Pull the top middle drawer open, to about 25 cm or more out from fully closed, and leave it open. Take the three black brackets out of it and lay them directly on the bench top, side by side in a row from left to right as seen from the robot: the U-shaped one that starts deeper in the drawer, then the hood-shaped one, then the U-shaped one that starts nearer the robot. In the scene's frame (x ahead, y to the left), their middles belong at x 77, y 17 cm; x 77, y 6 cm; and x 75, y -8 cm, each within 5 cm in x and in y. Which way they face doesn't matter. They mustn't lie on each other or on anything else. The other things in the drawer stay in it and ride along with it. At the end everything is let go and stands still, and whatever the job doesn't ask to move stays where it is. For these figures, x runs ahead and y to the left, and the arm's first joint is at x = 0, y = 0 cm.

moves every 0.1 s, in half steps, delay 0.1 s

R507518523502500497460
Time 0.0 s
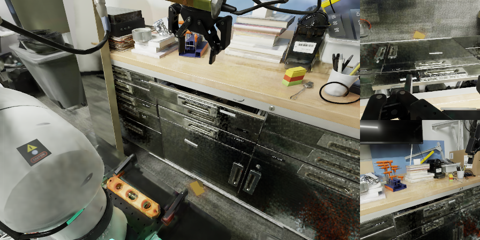C539 R509542363498598518419487558088e431467262

R516534547503500495460
R529562585506500490460
R538584613505500487460
R544600630506500485460
R548606640507500488460
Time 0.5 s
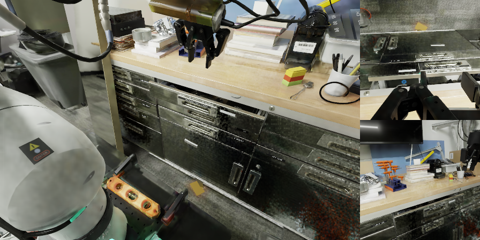C539 R513550373504598521418491556048e436464269

R550608643508500486460
R553606645508502486468
R556600649508502486478
R557598652508502486488
R559594649508500486500
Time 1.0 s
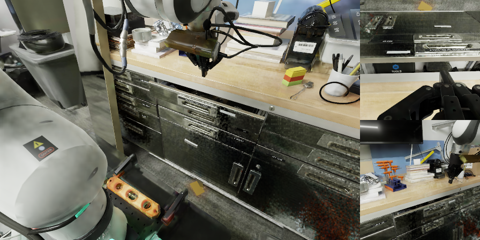C539 R521569397513596527417496555001e451460292

R558592641506500485500
R550574616505500487500
R542556594505502491500
R530530564504502493500
R520508540
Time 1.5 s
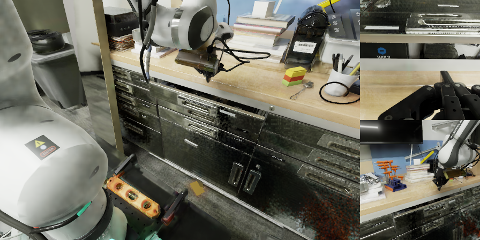C539 R528585417519594530416500555000e464464314

R514496524
R508490514
R508490510
R507492509
R506494506
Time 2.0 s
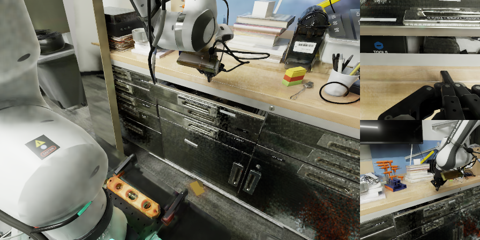C539 R529586420520593530416500555000e466466317

R502496504
hold
hold
hold
hold
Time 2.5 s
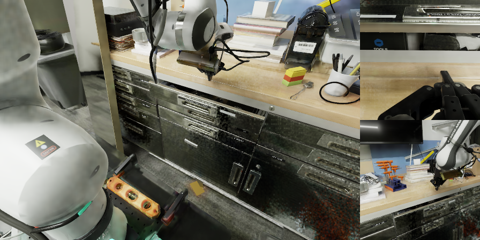C539 R530585421521593531417501555000e466466318

R495522501
R486544504
R480570507
R476588505
R480594502
R487592499
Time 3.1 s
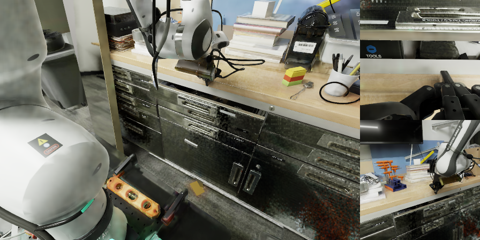C539 R528593422521593531417501555000e468468322

R494582499
R498570496
R499556497
R501544498
R502526501
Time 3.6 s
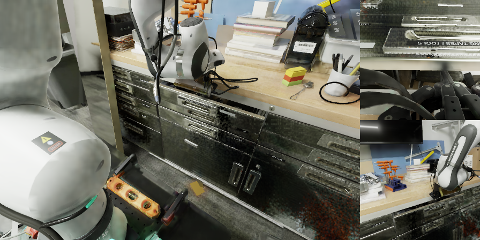C539 R526608422521593531417501555000e472473331

R502512501
R493504489
R483502474
R466502447495502504500
R449502421490502508500
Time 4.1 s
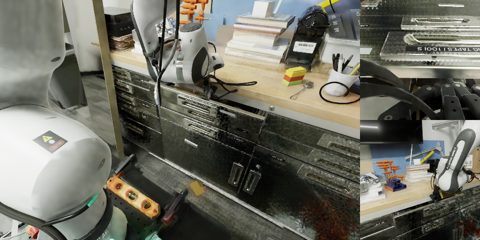C539 R526610422522592531417501555000e472474332

R430502391484500511500
R412502366479500516500
R400502348476500516500
R392502336473500519500
R389500334473500519500
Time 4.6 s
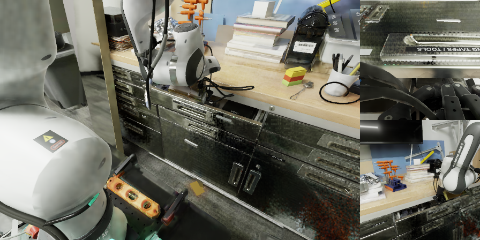C539 R519610412519594527417500556000e469470327

R391500335473500519500
R391498338474500517500
R394498342475500518500
R396496346475500518500
R398496347475498518500
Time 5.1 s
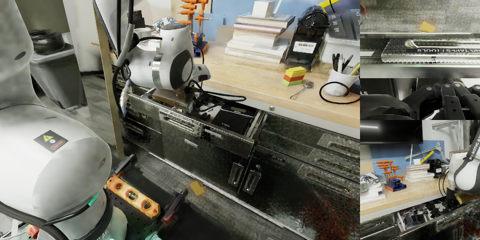C539 R505611390511598515417501556000e462464314

R399494349476498516500
R401494353478498517500
R413492372482498515500
R424492390485496514500
R445492421489496510500
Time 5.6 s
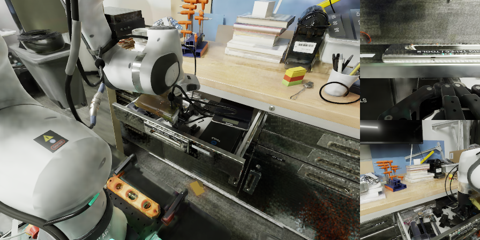C539 R492611371504600503418501557000e456460301

R463490445493496508500
R474490466497498505500
R482490475
R484492479
R484492479
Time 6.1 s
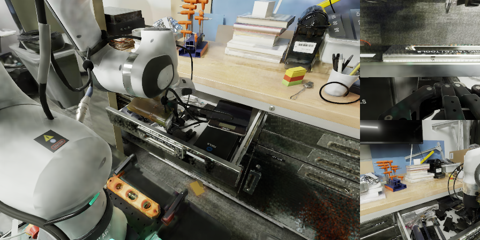C539 R488611365502600501417501556000e453460296

R484494479
R486496480
R490498482
R495500488
R501502494
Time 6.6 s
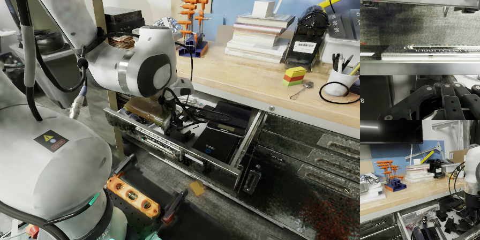C539 R486610362500600500417500555000e451460293

R504502500
R507502504
R509502505
R509502505
R508502507
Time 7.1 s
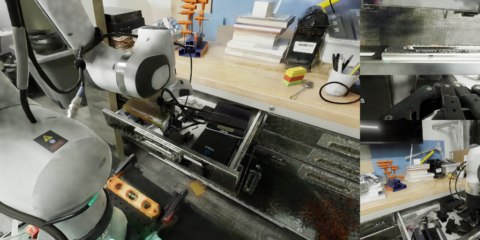C539 R486610361500600500417500556000e451459292

R505502508
R505502508
R504502509
R496482526
R491462543
R483456557500508500540
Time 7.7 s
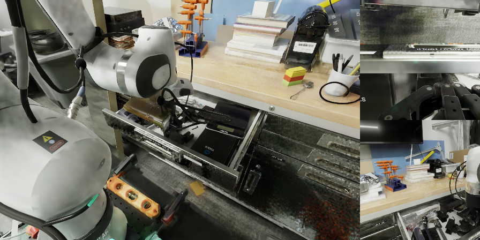C539 R486609362500600500417500555000e450459292

R477452563500518500540
R475460555500532500540
R475470543499544502540
R477480535499550502531
R479486532499554502521
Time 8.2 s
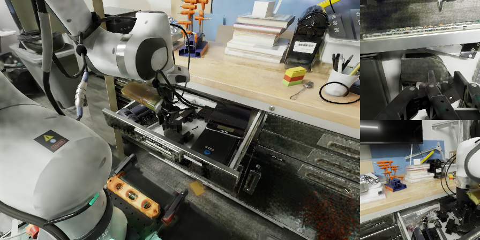C539 R484604372500600501425500566038e449459292

R481490533497556501512
R482494534497558501500
R484498535497558501500
R487502534497558501500
R489504535496558502500
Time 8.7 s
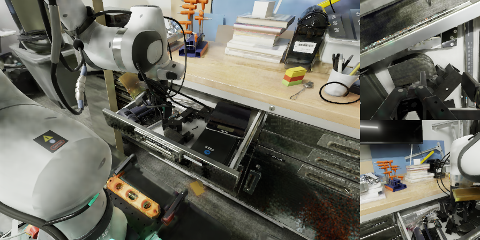C539 R481602377501600501450499586054e448459294

R489504535496558502500
R488502537496558502500
R488502537496558502500
R487502534496556502500
R488504532497554501500
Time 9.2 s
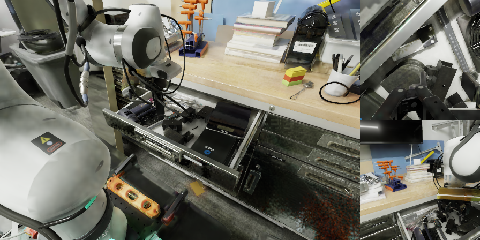C539 R479602383501600501481499598054e449460298

R489504526497544501500
R491504520497534501500
R495502513497522501500
R498502508497514501500
R500500504497510501500
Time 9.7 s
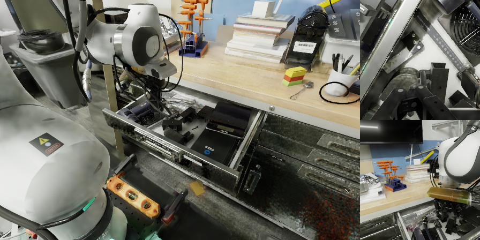C539 R477602387501600501501499600054e449460301

R498500503497508501500
R498500503497506501500
R496502502497506501500
hold
hold
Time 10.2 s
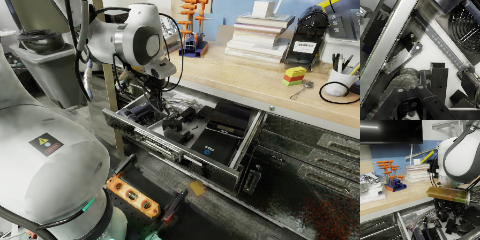C539 R477602387500600500504500600054e450460302

hold
hold
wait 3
R509516501
R516534505
R519552507
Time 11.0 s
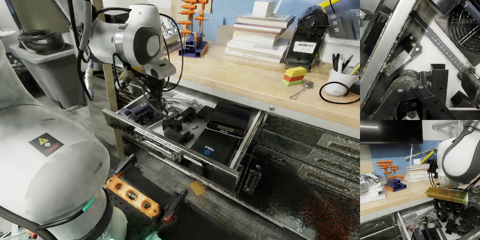C539 R477603387500600499505501600054e451460303

R520558509
R516558512
R512550512
R509540512
R507532511
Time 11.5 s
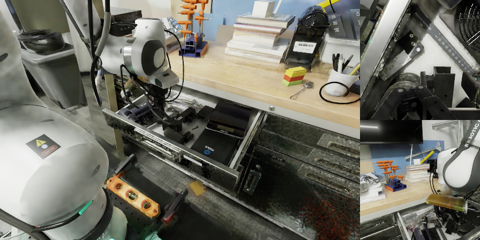C539 R479611387499600498505502600054e455462311

R508526510
R509520508
R509518508
R509520508
R508520507
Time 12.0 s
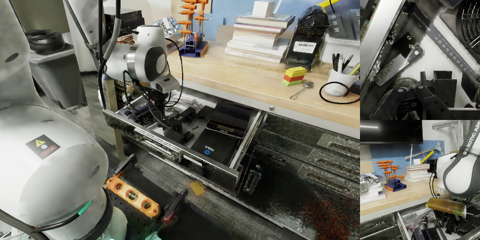C539 R479615388499600498505502600054e458463315

R508516507
R508512507
R508506507
R508504507
R509502505
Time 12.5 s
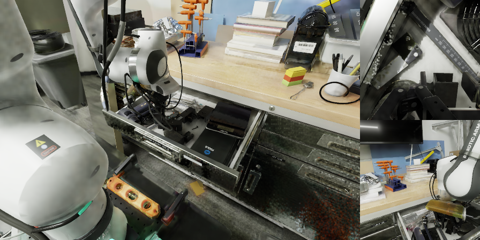C539 R479617388499600497505503600054e459464317

R509502505
R506502501503500499460
R503502499503500499460
R498502499500500500460
R497500498500500500460
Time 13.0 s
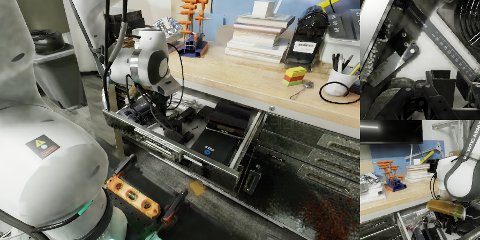C539 R480617389500600499506501600036e460464317

R498500496500500500469
R498500496500500500470
R498500496500500500470
R498500496
R498500496
R498500496
R498500496
R498500496
R498500496
R498500496
R498500496
R498500496
R498500496
R498500496
R498500496
R497476501
R499452506
R505420512
R512392514
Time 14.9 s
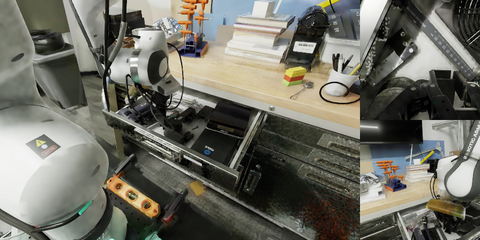C539 R480616389500600500506500600031e459464316

R528360519
R541340522
R552330522
R558328523
R572342528
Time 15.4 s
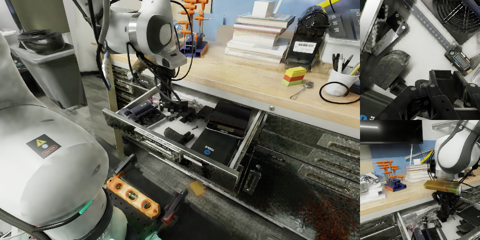C539 R488594394502600500507500600031e452461304

R585356537499496506490
R603388549499496506490
R618414560498496508490
R630448570496496507490
R639476580493496508490
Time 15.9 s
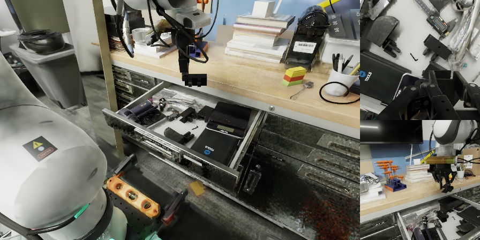C539 R506571401503600502508497600031e453460301

R646496587493494508490
R649504590493494508490
R650504591493494508490
R650500591493494508490
R652498592494494506490
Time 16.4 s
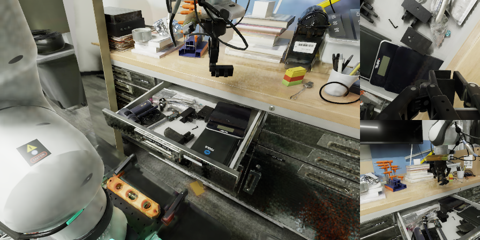C539 R532570414503600502508498600031e467466317

R652496592494494506490
R647498589494494506490
R643500589496494507490
R616520575497494505490
R589540562499494506490
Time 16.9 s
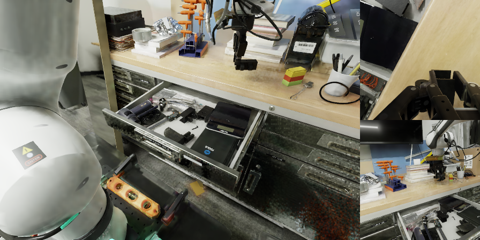C539 R558570427503600501508499600031e482479333

R552550542499492506490
R526548527498492508490
R510534515499494506490
R503522511499494506490
R502506508500494504490
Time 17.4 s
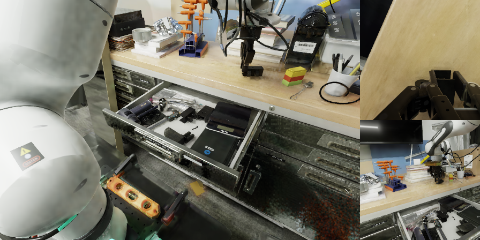C539 R566581433502600499508501600031e490491341

R500498507501494505490
R500498504500494504490
R500498504500494504490
R500498504500494504490
R500498504500494504490
R500498504500496504490
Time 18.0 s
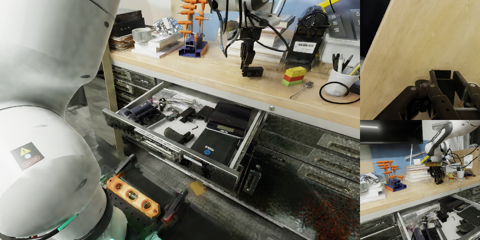C539 R567581433502600499507501600031e490492341

R498498503
R496498502
R496498502
R495498501
R495498501
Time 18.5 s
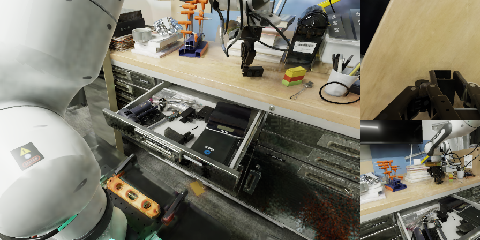C539 R567581433501600498505501600031e491493342

R496498500
R496498500
hold
hold
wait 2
R499498497500500500523
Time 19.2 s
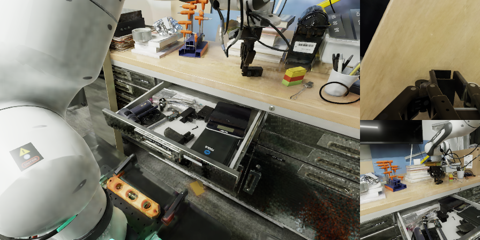C539 R567581434500600499505501600031e491493342

R499498497500500500523
R499498497500500500523
R499498497500500500515
R498498499500500500506
hold
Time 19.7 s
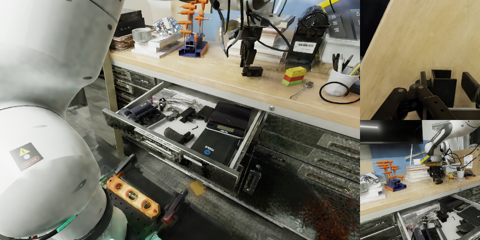C539 R567581434500600499506501600054e491493342

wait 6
R494472494
R489446491
R469442477500486500508
R453450465500470500508
R429474447500458500506
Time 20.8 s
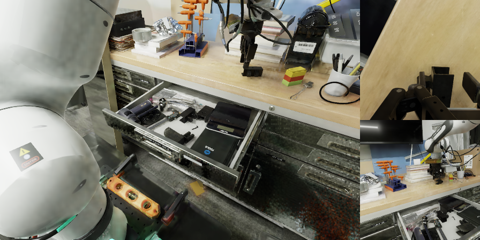C539 R565575433500600500502500600059e489490340

R413496430500450500500
R409508423501446498500
R406512419502444497500
R405512416503444495500
R408510416503444495500
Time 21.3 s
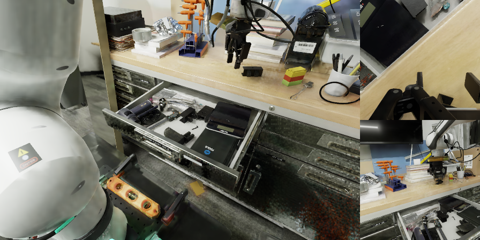C539 R550573423497600499471501596062e481478331

R413514419503444495500
R420520423504444493500
R424550427504446493500
R425576430504446493500
R436606439504450493500
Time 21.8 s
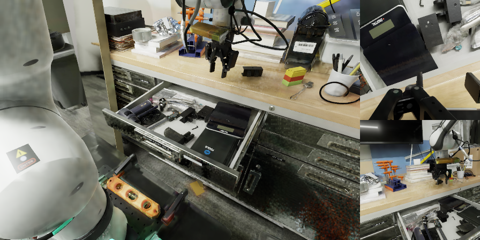C539 R533578411497600498440500580062e472468320

R449622449506452494500
R469606463506462494500
R484584476504470493500
R500548493504482493500
R511524504504490493500
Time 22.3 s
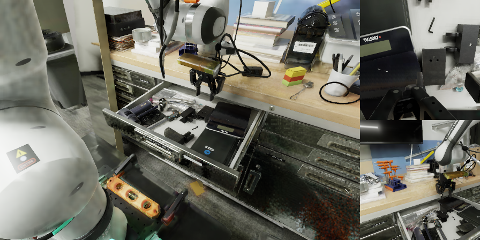C539 R522597401497600498422499563062e469467318

R518508513504494493500
R521504515504496493500
R521504515504496493500
R520504514504496493500
R516504512503498495500
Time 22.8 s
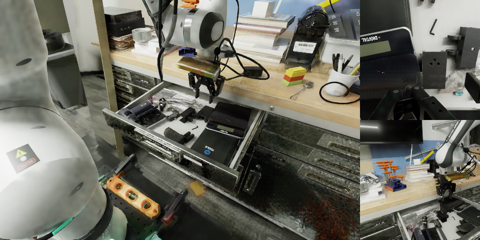C539 R522598401498600499420499560062e470467318

R511506509
R506504506
R504504505
R502500504
R502498504
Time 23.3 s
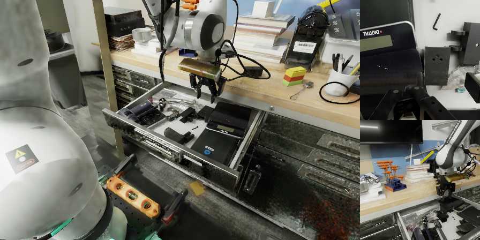C539 R523599402500600500420500560062e470467319

R502498504
hold
hold
hold
hold
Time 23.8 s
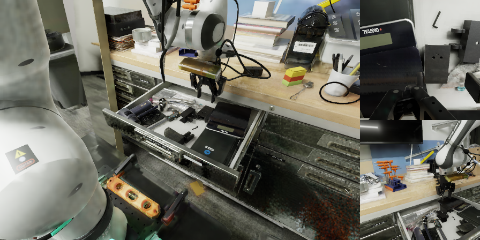C539 R524599402500600500420500560062e471468320

hold
R499518497
R501538498
R503552499
R504558500
R504554500
R504544500
R504534500
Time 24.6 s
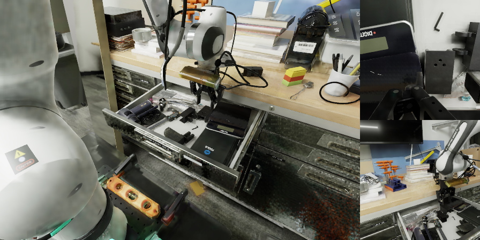C539 R524607402499600499420500560062e474470323

R506526501
R506522501
R507514500
R507514500
R507516500
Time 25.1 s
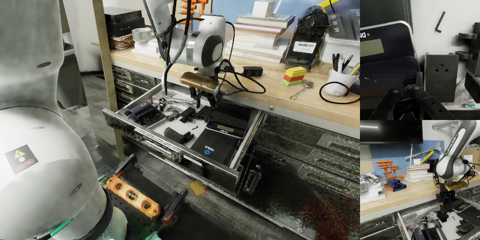C539 R523612402499600499420500560062e476472325

R506516501
R506512501
R504508500
R506504501
R506502501
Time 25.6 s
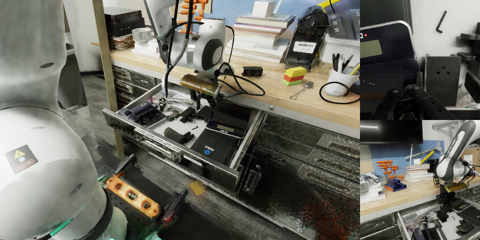C539 R524614402499600499420500560062e477473326

R505500499
R505500499
R503500499501502498460
R500502500501502498460
R497502501501500498460
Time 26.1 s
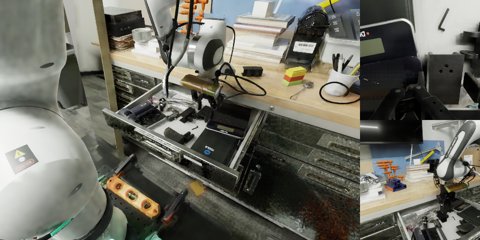C539 R525614402500600500420500560053e477473326

R496502500500500500460
R495502497500500500460
R495502497500500500460
R495502497500500500460
R495502497
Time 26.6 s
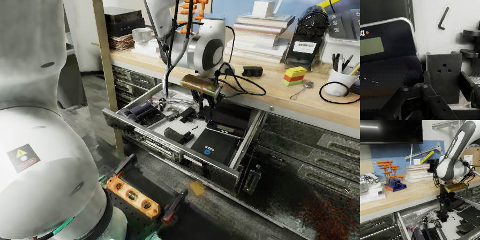C539 R525614403500600500420500560045e477473326

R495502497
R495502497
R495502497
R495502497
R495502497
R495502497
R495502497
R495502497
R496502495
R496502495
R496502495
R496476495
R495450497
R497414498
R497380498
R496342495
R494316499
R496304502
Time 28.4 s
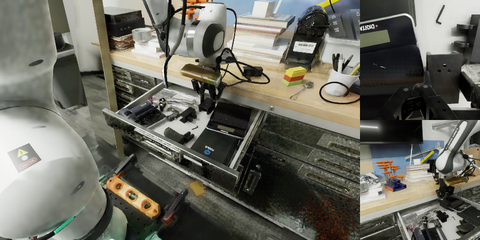C539 R526601404502600500420502561043e472469322

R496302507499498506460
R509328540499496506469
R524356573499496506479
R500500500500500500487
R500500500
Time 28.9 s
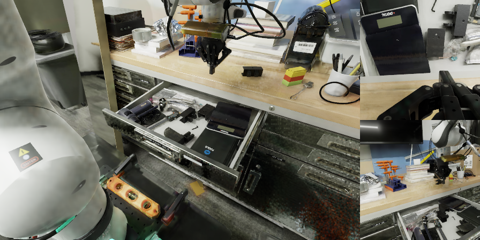C539 R529570409504600501421503562002e464464313

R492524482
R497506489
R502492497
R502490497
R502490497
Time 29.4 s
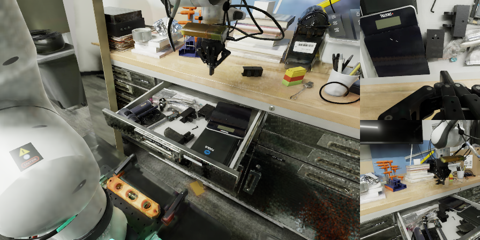C539 R528573408503600500422503562000e465464314

R500512496501500498540
R497534494502500501540
R490574489501500503540
R486608485500500504540
R485622486500500504539
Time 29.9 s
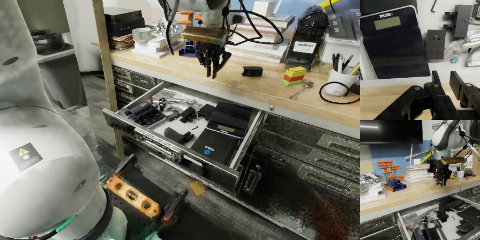C539 R528577407504600501422502562028e466465314

R487626490499502506530
R491602492500502504520
R496576495500502504510
R498544499
R500522500
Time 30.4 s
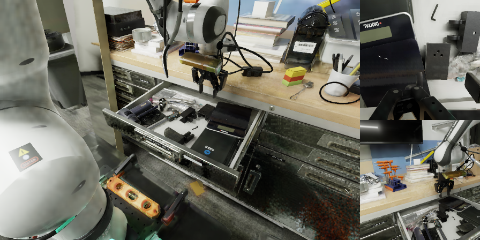C539 R526596405501600500422501562062e470468319

R501510503
R501506503
R499506502
R499506502
R499506502
R499506502
R499504502
hold
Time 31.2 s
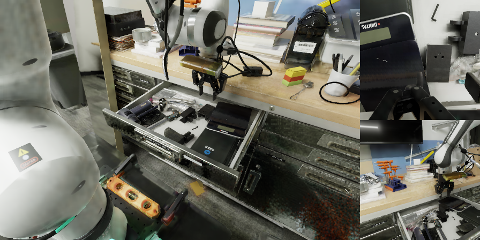C539 R526598405501600500422501563062e471468321

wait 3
R500520504
R500540504
R498556503
R498562503
R497556501
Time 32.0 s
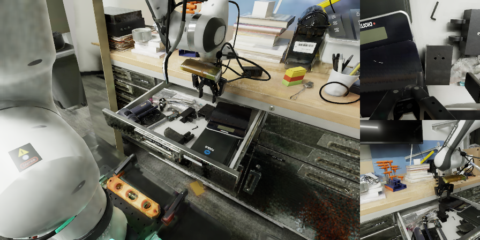C539 R526602406500600501422500563062e473470323

R500546500
R501536498
R501526498
R502522497
R504516498
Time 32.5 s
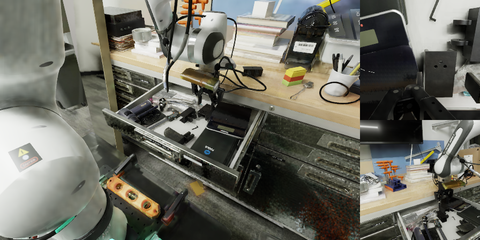C539 R525610406499600501423499563062e476473326

R505516496
R505518496
R505518496
R505514496
R505510496
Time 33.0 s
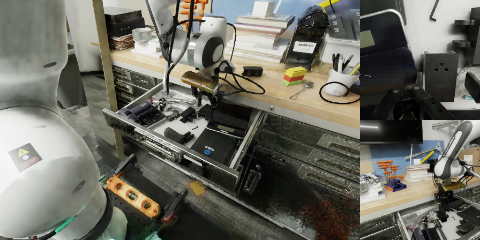C539 R525613406499600501423498563062e477474328

R505504496
R505502496
R505500496
hold
R500500500498500499460
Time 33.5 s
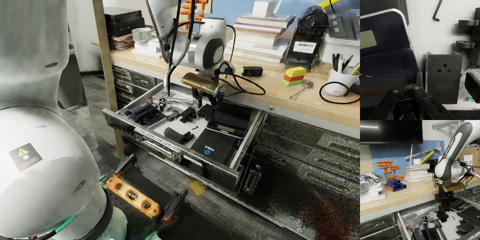C539 R526614406500600501422499563062e478474328

R497500501497500501460
R497500501499500502460
R500500500499500502460
R501500498499500502460
R501500498499500502460
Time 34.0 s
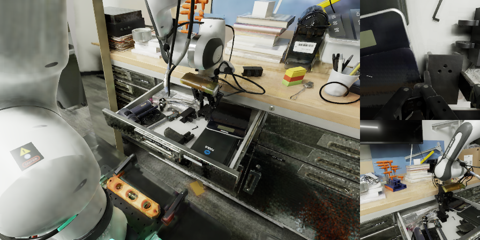C539 R525614406500600500422500563044e477474328

R501500498499500502460
hold
hold
hold
hold
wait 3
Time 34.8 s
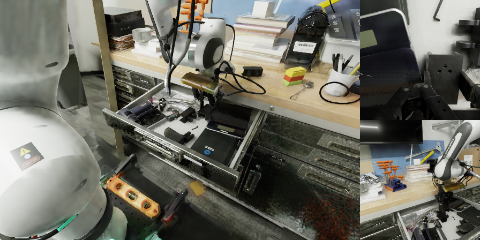C539 R526614406500600500422500563044e477474328

hold
hold
R498474499
R498450499
R498414499
R497384501
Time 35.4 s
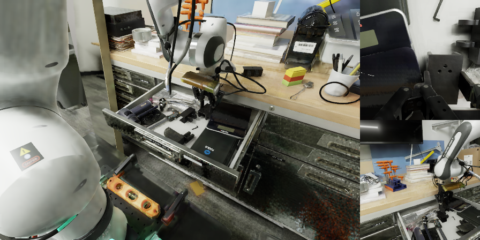C539 R526612406499600499423500563044e477474327

R497348498
R493326496
R491314495
R491310495
R507334527
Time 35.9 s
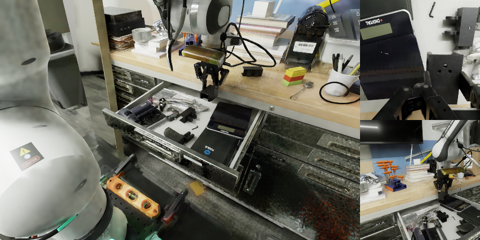C539 R527587407499600499423500563044e470468320

R523358560
R544412603
R561458633
R572494657
R580516671
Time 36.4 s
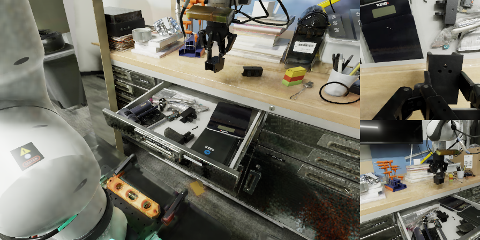C539 R532564418500600501422499563044e469468320

R585522674
R586518672
R577530645496504495490
R566540620497504494490
R548546584500504493490
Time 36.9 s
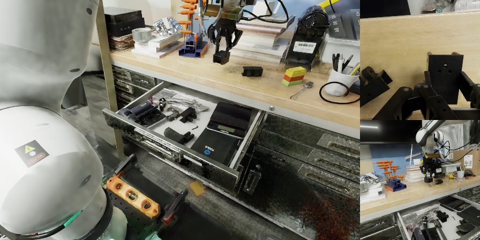C539 R544568444497600500421497561044e483486340

R532550552500504493490
R520540528498504492490
R513528517498504492490
R511512513499504490490
R509500512501504491490
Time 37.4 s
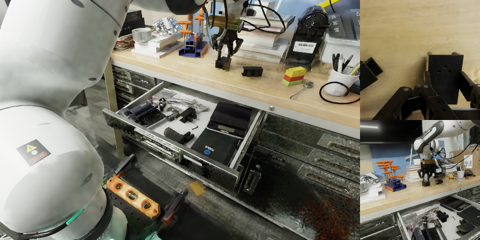C539 R548577451496600499421497562044e488498348

R509500512501504491490
R509500512501504491490
R509500512501504491490
R509500512501504491490
R507500511501502491490
R506500510501502494490
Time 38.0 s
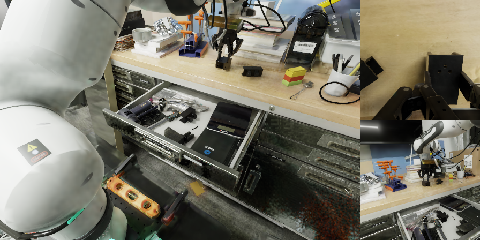C539 R548577451497600499422498562044e488498349

R503500506
R503500502
hold
hold
hold
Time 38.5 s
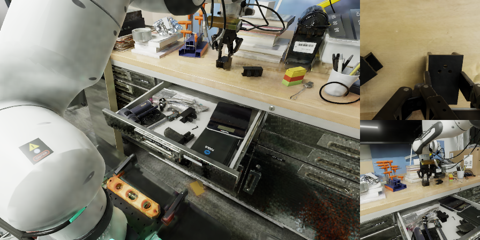C539 R549577452500600500422500563044e487498349

hold
hold
R498500499500500500518
R498500499500500500518
R498500499500500500518
R498500499500500500511
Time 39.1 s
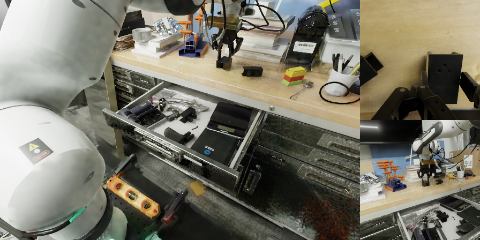C539 R549577452500600500422500563056e487498349

hold
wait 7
R496472495
R492446490
R460440458500500500492
R429442421499500502492
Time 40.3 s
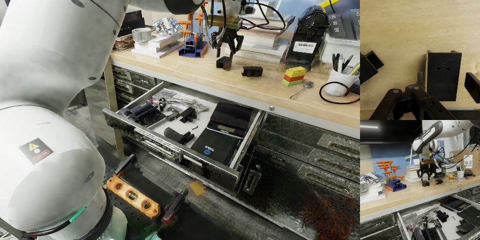C539 R549575453501600501422500563061e486496348

R392462380496500502494
R369480353
R355494333
R342516311494504506500
R332542296491504507500
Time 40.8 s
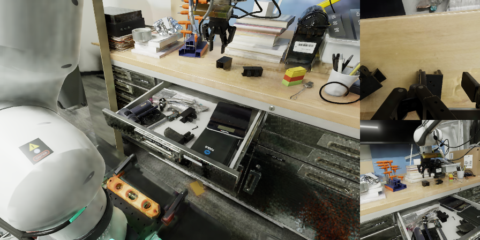C539 R536564441504600504422501563054e477478334

R329558290490504508500
R336580298492504509500
R351584316496506507500
R385598360502506504500
R415614396503506502500
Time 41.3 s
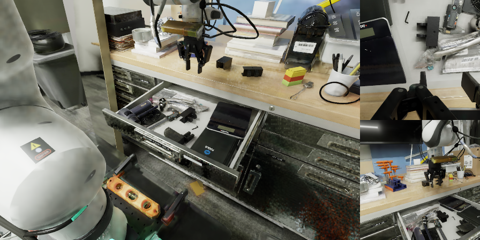C539 R510575412501600498422502563054e462464314

R441624428505506503500
R456630448505504503500
R472604469503504502500
R480582483
R490546497
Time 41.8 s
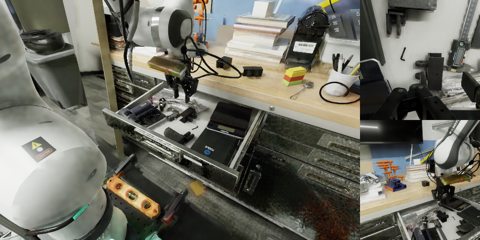C539 R499597398500600499423501564054e459463311

R498520503
R503504506
R505496508
R505496508
R505496508
R503496506
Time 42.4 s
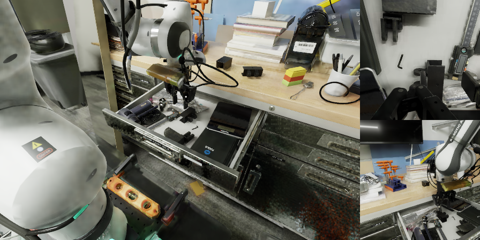C539 R498602398500600499423500564054e460463314

R504496505
R504496505
R502498504
hold
hold
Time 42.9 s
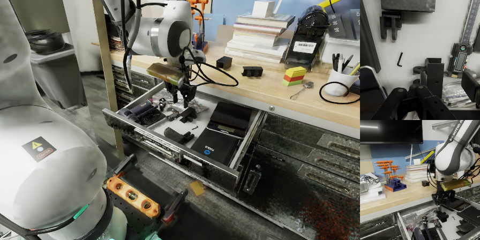C539 R498601399500600500424500565054e461464314

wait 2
R504520498
R505540499
R505556499
R504562500502502501500
R503558502
R501550503
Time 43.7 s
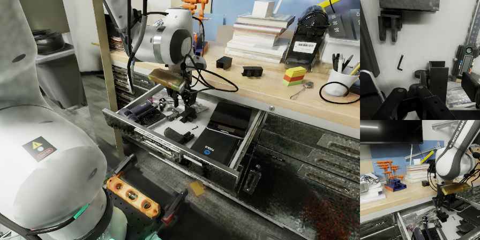C539 R499608398500600499424501565054e463465317

R501538503
R501530503
R501526503
R501518503
R501518503
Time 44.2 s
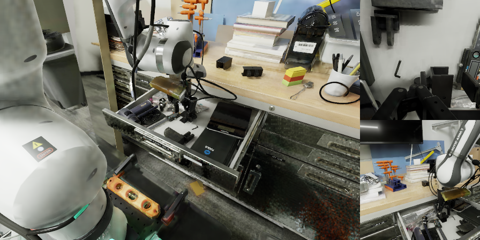C539 R499614398500600499424500565054e466467322

R501518503
R501518503
R501516503
R501510503
R501506503
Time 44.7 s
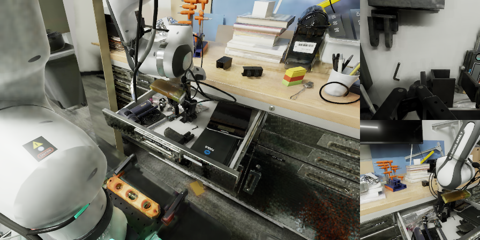C539 R499616398500600499424500565054e467468323

R502504504
R502504504
R502504504
R501504503500500500460
R499502502500500500460
R499502502500500500460
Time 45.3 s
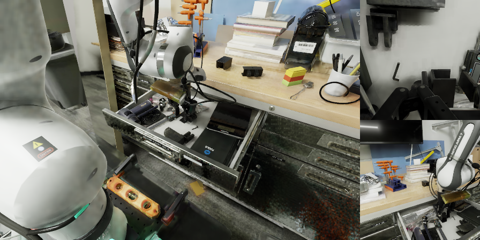C539 R499617398500600500424500565045e467468324

R500500500500500500460
R500500500500500500469
R500500500500500500470
R500500500500500500470
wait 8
R500474500
R500448500
R501416503
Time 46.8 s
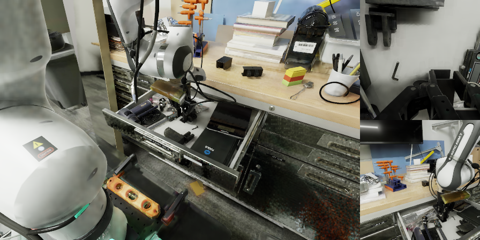C539 R500617399500600500424500565031e467468323

R500386500
R496352502
R491328507
R490316513
R488314516
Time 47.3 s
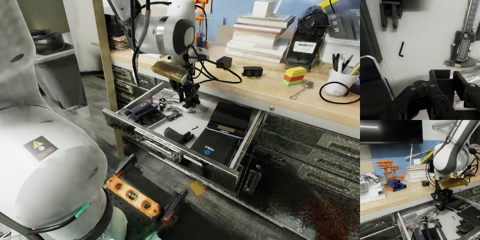C539 R503598403502600500425501567031e462464315

R495336544499496506490
R503358569499496506490
R514406606498496508490
R522446632497496510490
R529484655495496509490
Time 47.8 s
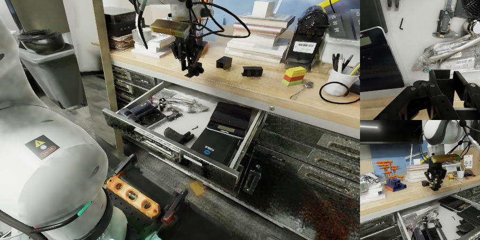C539 R506569414504600502425502566031e458463310

R534508666494498510490
R540516672493498508490
R543514674493500508490
R545508671494500506490
R543504667494500506490
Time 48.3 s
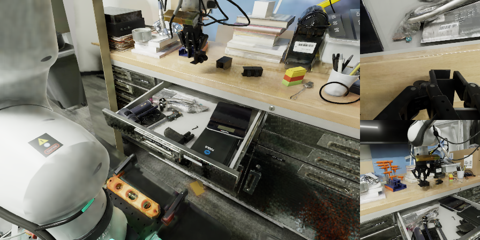C539 R513569442502600502425500566031e468473331

R535520637495500504490
R527538611495500504490
R517550570495500504490
R510550538495498504490
R504538516
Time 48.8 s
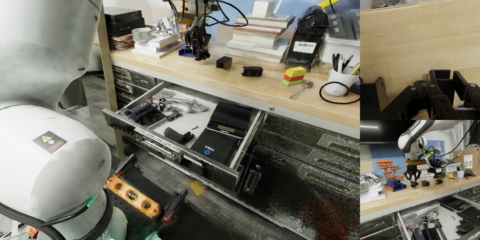C539 R519576463502600501425500566031e476491349

R500524504
R497506501
R496498500
R496498500
R496498500
R495498497
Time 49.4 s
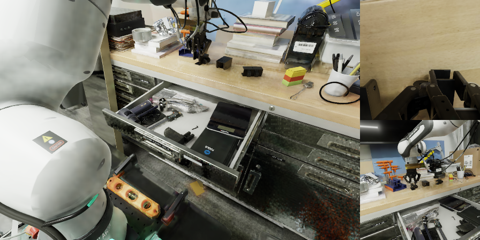C539 R519581465501600500425500566031e477495352

R495498497
R496498495
R498498496
hold
hold
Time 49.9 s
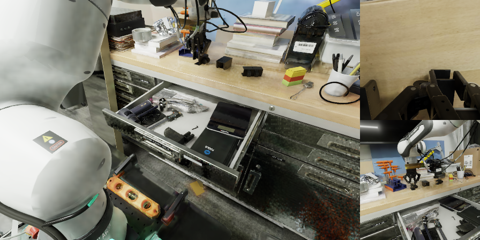C539 R519581465501600500425501566031e477495353

hold
hold
R499498502502500501523
R499498502502502501523
R499498502502502501523
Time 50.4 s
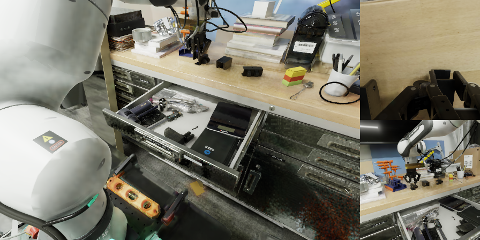C539 R519581464501600499424501565035e477495353

R500498500502502501515
R500500500500500500505
hold
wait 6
R498472499
R498444499
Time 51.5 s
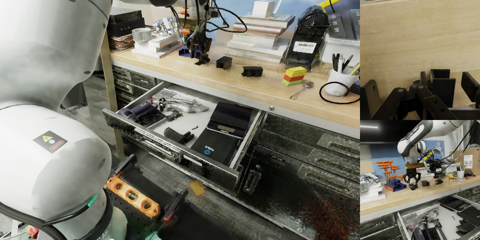C539 R519580465500600500424500565054e477495352

R486418480500500500534
R471402462500500500534
R449406433499500502530
R432418411497500501521
R431440404496500502511
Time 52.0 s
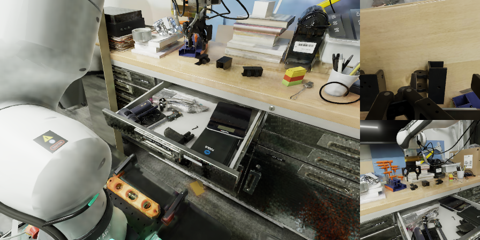C539 R517567463501600501424500565081e475490349

R438458408
R456478430
R470494449
R480504467
R487506478
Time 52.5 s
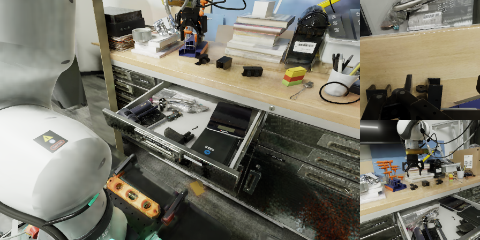C539 R510560453500600499423500564088e470479340

R490504485
R492502490
R493500489
R494500490
R497500494
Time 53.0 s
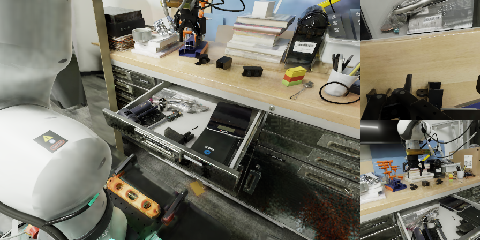C539 R509560451500600499424500565088e470478338

hold
hold
R501502503
R501502505
R501502505
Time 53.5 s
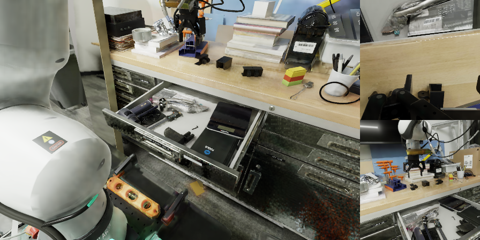C539 R508560450500600500424500565088e469477337

R501502505
R501502505
R501502505
R502502504
R502502504
R502502504
R502502504
R502502504
R502500504
R502500504
R502498504
R501498503
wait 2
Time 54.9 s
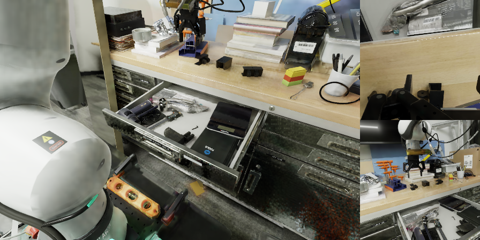C539 R508560450500600500424500566088e469477337

hold
hold
hold
hold
hold
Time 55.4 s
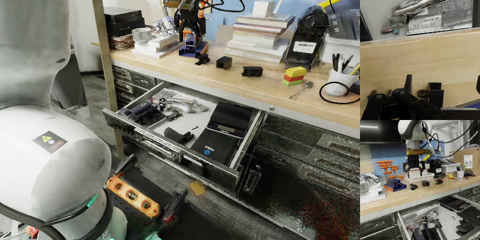C539 R508560451500600500424500566088e470477337

hold
hold
hold
hold
hold
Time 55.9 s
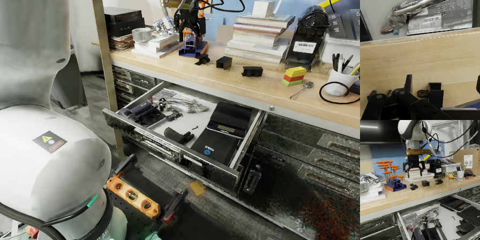C539 R508560451500600500424500566088e469477337

hold
hold
hold
hold
hold
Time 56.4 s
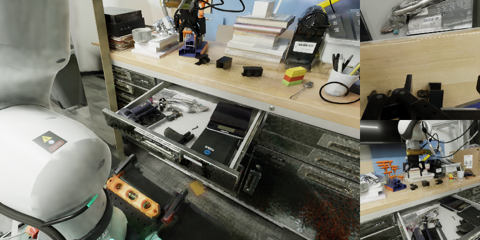C539 R508560451500600500424500566088e469477337

done
